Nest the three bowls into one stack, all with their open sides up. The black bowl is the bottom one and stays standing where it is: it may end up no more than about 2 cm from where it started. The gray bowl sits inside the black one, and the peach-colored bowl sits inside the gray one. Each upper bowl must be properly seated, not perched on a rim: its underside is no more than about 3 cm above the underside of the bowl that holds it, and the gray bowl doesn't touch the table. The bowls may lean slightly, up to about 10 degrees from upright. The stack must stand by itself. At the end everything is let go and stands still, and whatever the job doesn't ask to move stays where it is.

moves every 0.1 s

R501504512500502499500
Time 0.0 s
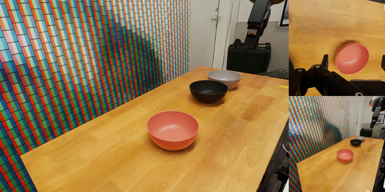C526 R568533369476596484444473422088e681437317

R502508523501504497500
R504514543502508495500
R504518559503512493500
R503523573503515491488
R502526581504517489488
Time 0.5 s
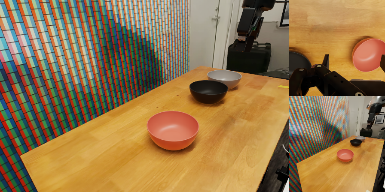C526 R571537381480597488436478427086e675436320

R501528586504518489483
R500529588504519488492
R499529588504519488485
R499529588504519488492
R499529589504520488486
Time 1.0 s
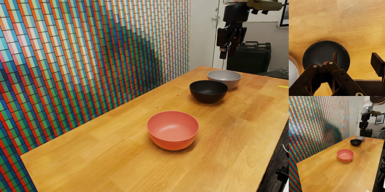C526 R575548414494600497418493444059e656436337

R499530589504520489492
R500530590504520489487
R501530590504519488493
R502531587503519488495
R503531585503519487500
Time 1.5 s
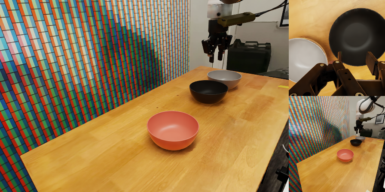C526 R576559444506600503407507465044e641444357

R503532577502517488500
R504532570502516489500
R504532558502513491500
R504531548502510492500
R504527535501507494500
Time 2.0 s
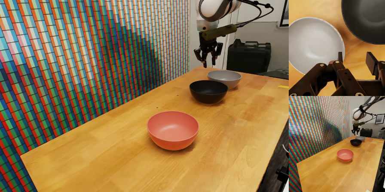C526 R578572465516599503403516480044e630457372

R504523524501505495500
R503513515500503496500
R502505509500502497500
R502499506501502498500
R503497505
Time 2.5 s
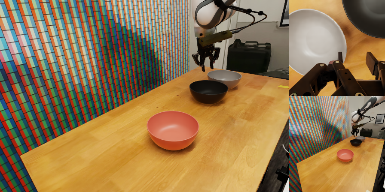C526 R578577469518598503403518482044e627462376

R503497504
R504498503
R503498502
R502499501
hold
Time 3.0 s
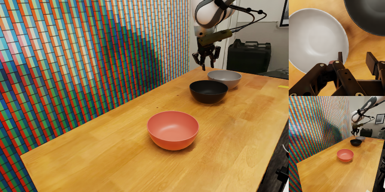C526 R579576470519598504403520484044e627462376

hold
hold
hold
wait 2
R503510502
R507519504
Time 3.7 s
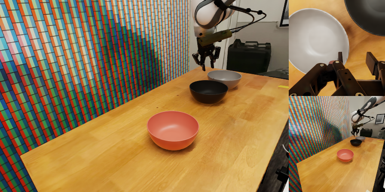C526 R580577470520598503403520484044e627463377

R509529505500500500493
R509535506500499500493
R506533506501499501491
R503529505
R501520505
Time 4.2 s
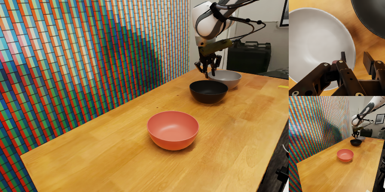C526 R583588471522598502404522485035e625467380

R500514504501498502500
R499507503501499502500
R498503503502499502500
R498501503502498503500
R498501503502498503500
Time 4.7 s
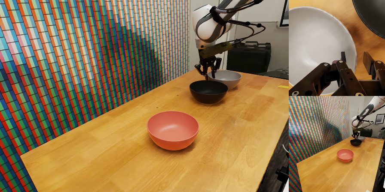C526 R583590471522598502404522485035e625468381

R498501502501499502500
R499501502
hold
hold
R500502499
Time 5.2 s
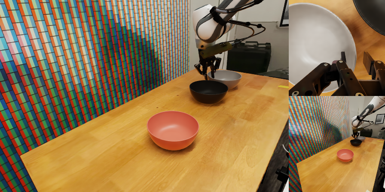C526 R583590472521598503403521485035e625468381

R500501498
R500500498
R499499498
hold
hold
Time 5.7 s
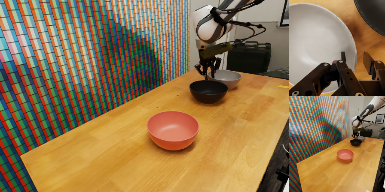C526 R583591472520598503404521484035e625468381

hold
R499499498500500501465
R499499499500500501465
R500499499500500501469
R500498498500500500479
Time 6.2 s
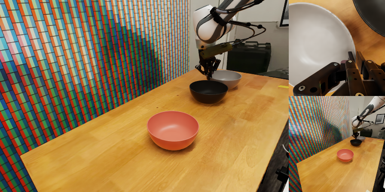C526 R583591472520598503403520484009e625468381

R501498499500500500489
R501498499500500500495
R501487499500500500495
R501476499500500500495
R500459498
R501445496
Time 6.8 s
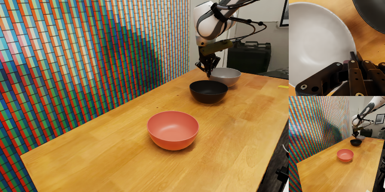C526 R582587473519598504403519484005e626467380

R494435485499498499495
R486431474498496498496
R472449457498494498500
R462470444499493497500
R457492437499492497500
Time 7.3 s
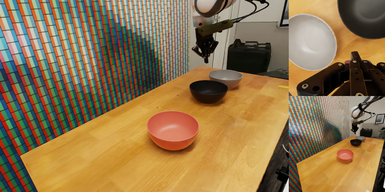C526 R572565462517598505404517476001e629457371

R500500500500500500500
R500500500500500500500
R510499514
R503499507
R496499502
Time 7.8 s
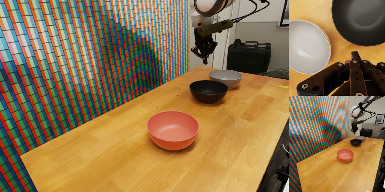C526 R571565459516599504405517475001e629455368

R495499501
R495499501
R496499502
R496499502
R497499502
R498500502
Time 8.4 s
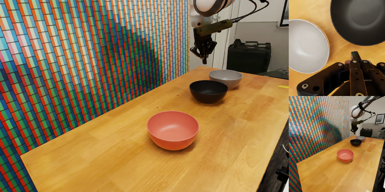C526 R570565459516599505405517474001e629455368

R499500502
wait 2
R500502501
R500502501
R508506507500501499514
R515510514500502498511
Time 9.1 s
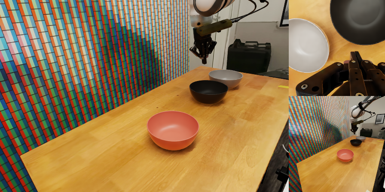C526 R571565460516599505405517475008e629456369

R524517523500502498534
R530521530500502497524
R530524531500501498530
R526525529501500498521
R519523523501500499512
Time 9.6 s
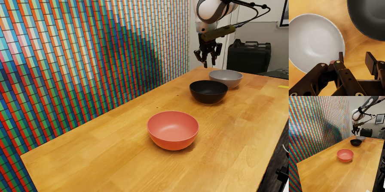C526 R580572467519598503404519478042e629459373

R513521516
R506514511
R503507508
R501502506
R501500506
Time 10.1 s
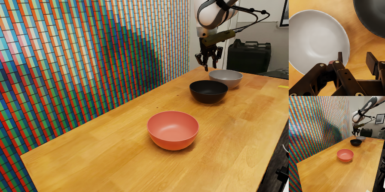C526 R582577470520598503404520480045e628462376

R502500505
R502500504
R502501503
R502501501
hold
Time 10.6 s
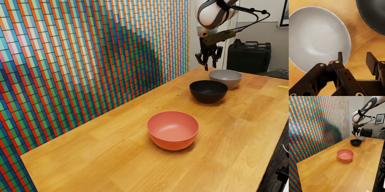C526 R583577471519598504404520478045e628462376

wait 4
R502510500
R504520500
R507529500500499499493
R509534500500499499493
R508531500500499499493
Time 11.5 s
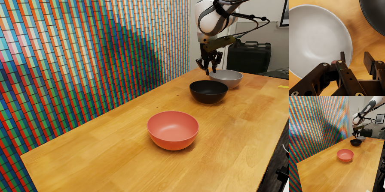C526 R584585472520598504405520477037e627464378

R507526500
R506518500
R505512500
R503506499
R503502499
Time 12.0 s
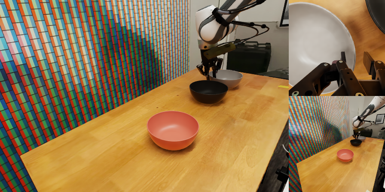C526 R585591472520598504405520477035e625467380

R502500498
R502499498
R502499498
R502499498
R502499498
R502499498
R502499499
R501498499
R501498499
R501498499
R500498499
R500497499500501500465
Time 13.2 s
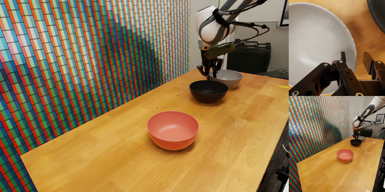C526 R586592472520598505405521477035e625467380

R500497499500501500465
R500498499500501500469
R501499498500501500478
R501500498499501500488
R500500499500501500495
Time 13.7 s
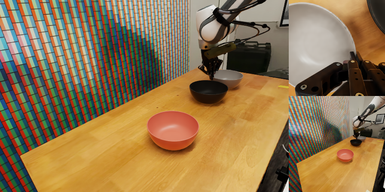C526 R586591472520598505405521477006e626466379

R500500499500501500495
R500500499500501500495
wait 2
R500488500
R499477500
R499458499
R499443497
R489434486499498499495
R479431475499496499495
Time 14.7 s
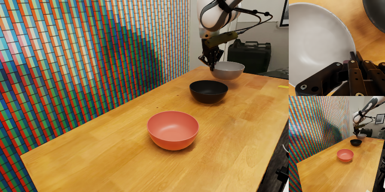C526 R585576471519598505404520478006e628461375

R464450459499494499495
R455470447499493498495
R450492440499493498495
R450504438500493498495
R455509444500494498495
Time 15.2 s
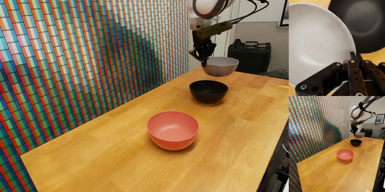C526 R567567451519598506407520470006e627454365

R459507451501495498495
R465505461501496499495
R469502468502496500495
R475501476502497500495
R479500482
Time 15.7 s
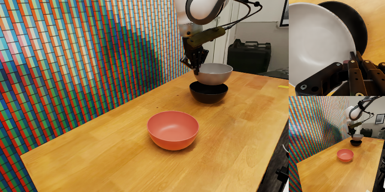C526 R555570436520598506409521465006e624454361

R486499491
R492498497
R496498501
R497498502
R497498502
R497498503
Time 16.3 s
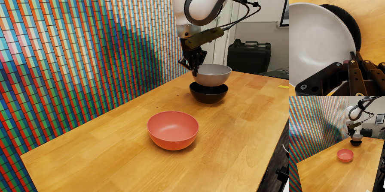C526 R553570434520598507409521465006e623454360

R496498502
R497498501
R497499501
R498500501
hold
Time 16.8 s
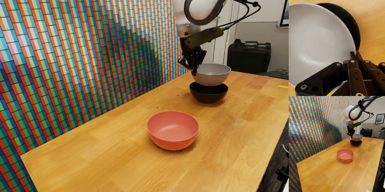C526 R552569434520598508409521465006e623454360

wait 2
R499510498
R497520496
R497530495
R498537495
R499538497
R499536499
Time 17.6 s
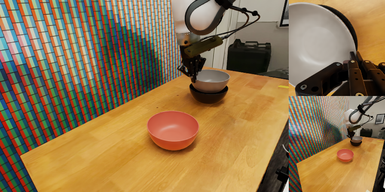C526 R552578432519598508409521465006e621456361

R499530500
R499525501
R499519501
R500516501
R500511501
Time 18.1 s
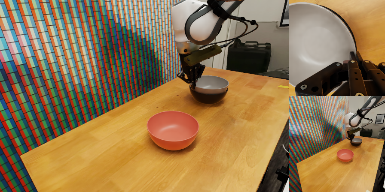C526 R551585432519598508409521464006e619459362

R500508501
R500507501
R500506501
R500506501
R500506501
R500504501
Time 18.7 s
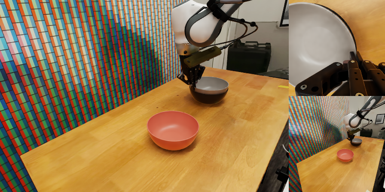C526 R551586432519598508409521464006e618459363

R500502501
R500502501
R500502501
R500502501
R500502501
R500502501
R500502501
hold
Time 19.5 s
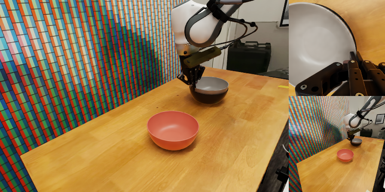C526 R551586432520598508409521465006e618460363

hold
hold
R500501501499500500521
R500501501499500500521
R500500500499500500520
R498497499499500500510
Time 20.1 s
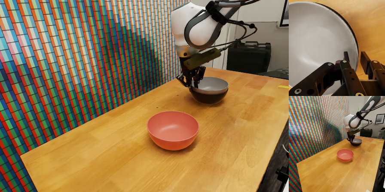C526 R552588433521598508409522465027e618460363

R495481498
R493467496
R487450487499498501500
R483436477498496500500
R473441454498493500506
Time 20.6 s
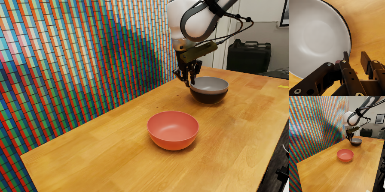C526 R547579433519598510409522464028e618459361

R466451436497491500506
R462470421497490500508
R462484416497491499500
R464491416498491499506
R466494419498491499500
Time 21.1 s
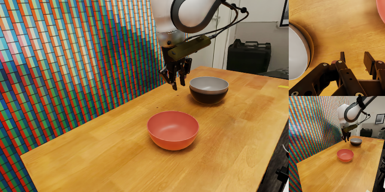C526 R529572406517598511414520452039e616456352

R466494422499491499507
R466495424499491498500
R464495426500491498500
R462496429500491498500
R463496435500492498500
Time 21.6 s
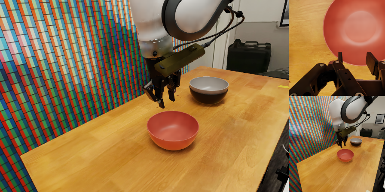C526 R516573379515598511420519443045e611458345

R466497441500493498500
R471499451500494498500
R475500459500496498500
R482503471500497498500
R487505479
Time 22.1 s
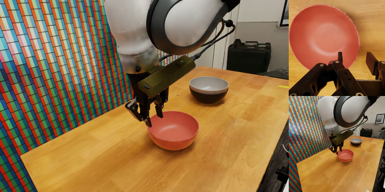C526 R504577359514598512425519437045e604464339

R494501489
R498497494
R500492497
R502489497
R503488497
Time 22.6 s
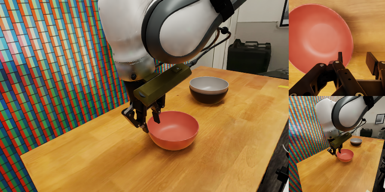C526 R502579357515598513425519436045e602467339

R504488497
R503490497
R503492498
R504494499
R504496501
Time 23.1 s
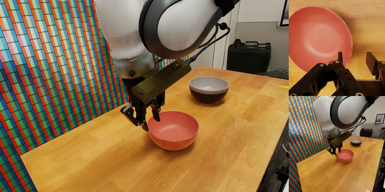C526 R502577357516598513426520436045e602466339

R503497501
R503499500
R503500499
R503501499
R503501499
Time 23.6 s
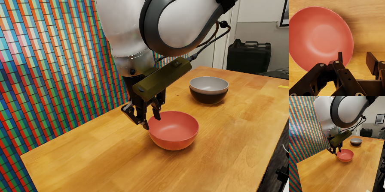C526 R502577357516598513425521437045e603466339

hold
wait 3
R498501500
R498501500
R498501500
R497512501
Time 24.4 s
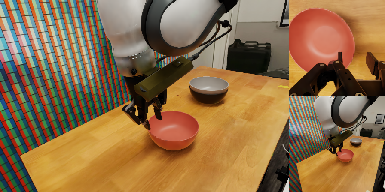C526 R503576357517598513426521436045e603465339

R497523502
R498533503500500501493
R498540505500500501493
R498539506501501501493
R498535507
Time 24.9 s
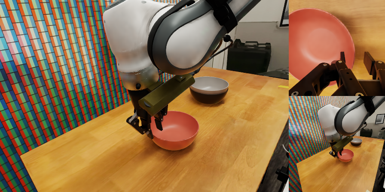C526 R504586357516598512426520436036e601468340

R497527506
R497520505
R496513505
R495509505
R495506505
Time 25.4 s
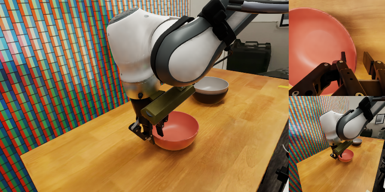C526 R505591357515598512426520436035e600469340

R495506504
R495506504
R495506504
R495506504
R496505502
R495503501
R496501500
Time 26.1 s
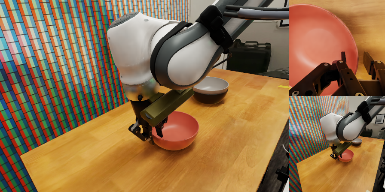C526 R504593358515598513425520437035e599471340

R497499499
R499499499
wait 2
R502499501
R502499501
R502499500
hold
R502499499
R502499499
R502499499
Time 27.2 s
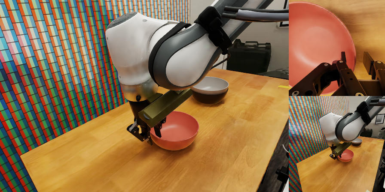C526 R503593358515598513425520437035e599471340

R502499499499500499466
R501499499499500499466
R500499499499500499469
R500499499499500500479
R499499499499499500489
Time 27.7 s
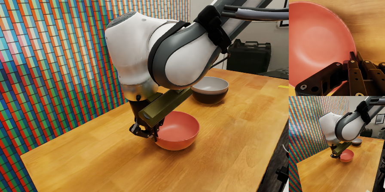C526 R504592359516598513425521437006e599471340

R500500499499499500495
R500500499499499500495
R500500499499499500495
R500487499
R499475499
R502453502
R506434505
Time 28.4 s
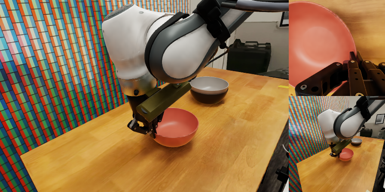C526 R503587359516598513425521437006e601469340

R518425519
R530423532
R545443549
R557464560
R565485567499498500495
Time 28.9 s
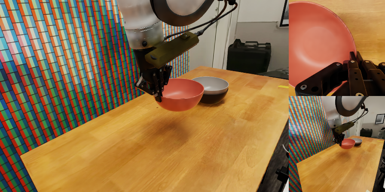C526 R511565374516598513425521437006e611458343

R568496568
R565501566
R563502564500498503495
R561500563500498503495
R560499563501498503495
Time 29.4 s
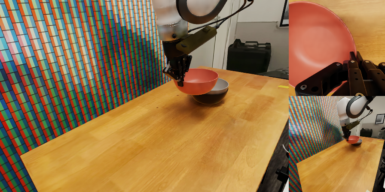C526 R533566402518598512426522436006e621452349

R556498559501497503495
R553498556501497504495
R545498547501497503495
R539497541501498503495
R530497531501498503495
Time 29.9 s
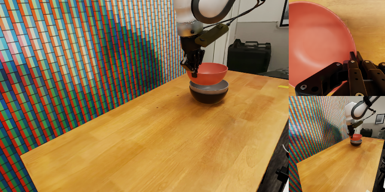C526 R550567423518598512427521436006e627449353

R523496524501498503495
R515496513501498503495
R508496505501498503495
R504496500501498503495
R503495498501498503495
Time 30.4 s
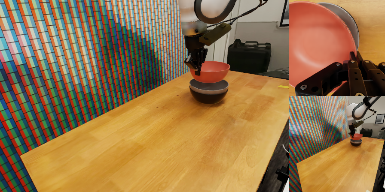C526 R554567428518598512427521435006e628449355

R503495498501499504495
R503495499501499504495
R503496498501499503495
R504496499
R502498500
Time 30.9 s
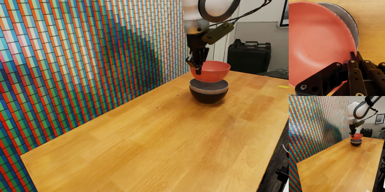C526 R555566428515598513427520434006e630448354

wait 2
R498502501
R498502501
R498501501
R498501501
R498501501
R498501501
R498501501
R498511499
R498520498
R498528497
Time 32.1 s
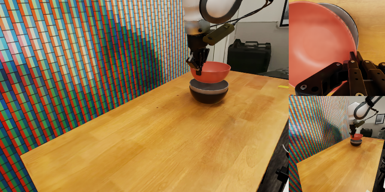C526 R555567427514598513427519434006e630447353

R499533497500501499495
R500532498
R500529500
R500524501
R500520501
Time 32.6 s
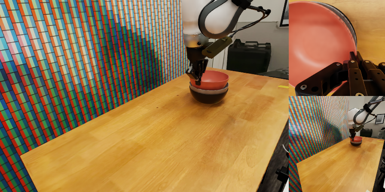C526 R555578427515598513429519433006e626451356

R501515500
R500511500
R500507500
R500504501
R500503501
R500503501
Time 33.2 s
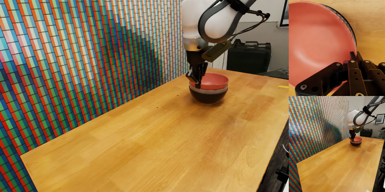C526 R555581426515598512428519433006e624452357

R500503501
R500503500
R501503500
R501503500
R501503499
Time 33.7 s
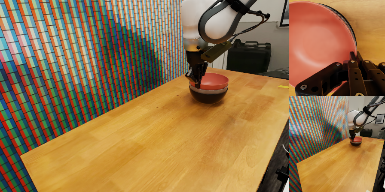C526 R555581427515598513427520435006e624452357

R501503499
R501503499
R501503499
R501502499
R501502499499500499521
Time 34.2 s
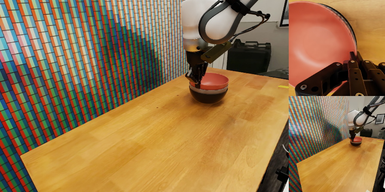C526 R555581427515598514427520435006e624452357

R501501499499500499521
R501501499499500499520
R499497500500499500510
R496482500
R494470499
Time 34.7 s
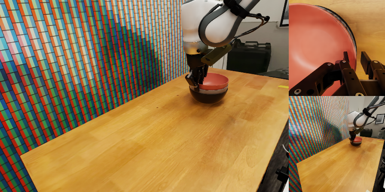C526 R555583426516598513427520434027e624453357

R492455497500500501528
R493443494500500500528
R495439492499500499540
R496441490499500499537
R498450490498500499539
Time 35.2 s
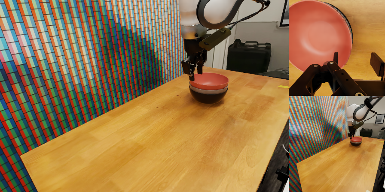C526 R552570426514598515427521435058e627449354

R499459491498500499530
R501471492497500499521
R501480493497500499512
R502486494497500499500
R502489494497500499500
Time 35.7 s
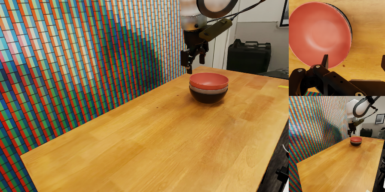C526 R551562425514598516427521435088e630447352

R502489494
R501489494
R501489495
R500491497
R501495499
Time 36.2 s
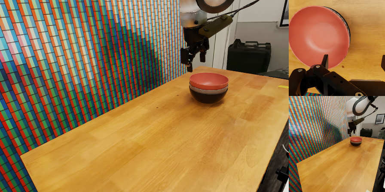C526 R551559423515598514427521435088e631446351

R502498500
R502501501
R501502501
R500502501
R500502500
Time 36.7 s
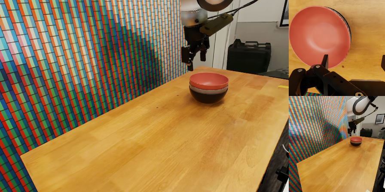C526 R551559424515598513427520434088e631446351

R500502500
R500502500
R500502500
R500502500
R500502500
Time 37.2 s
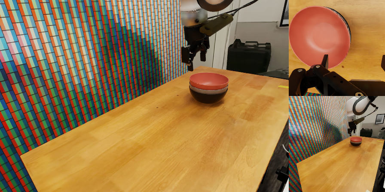C526 R552559424515598513427520434088e631446351

hold
hold
hold
hold
hold
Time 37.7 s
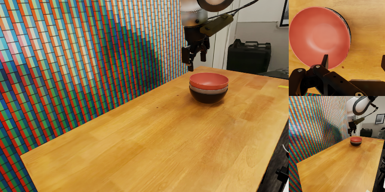C526 R552559423516598513427520434088e631446351

done
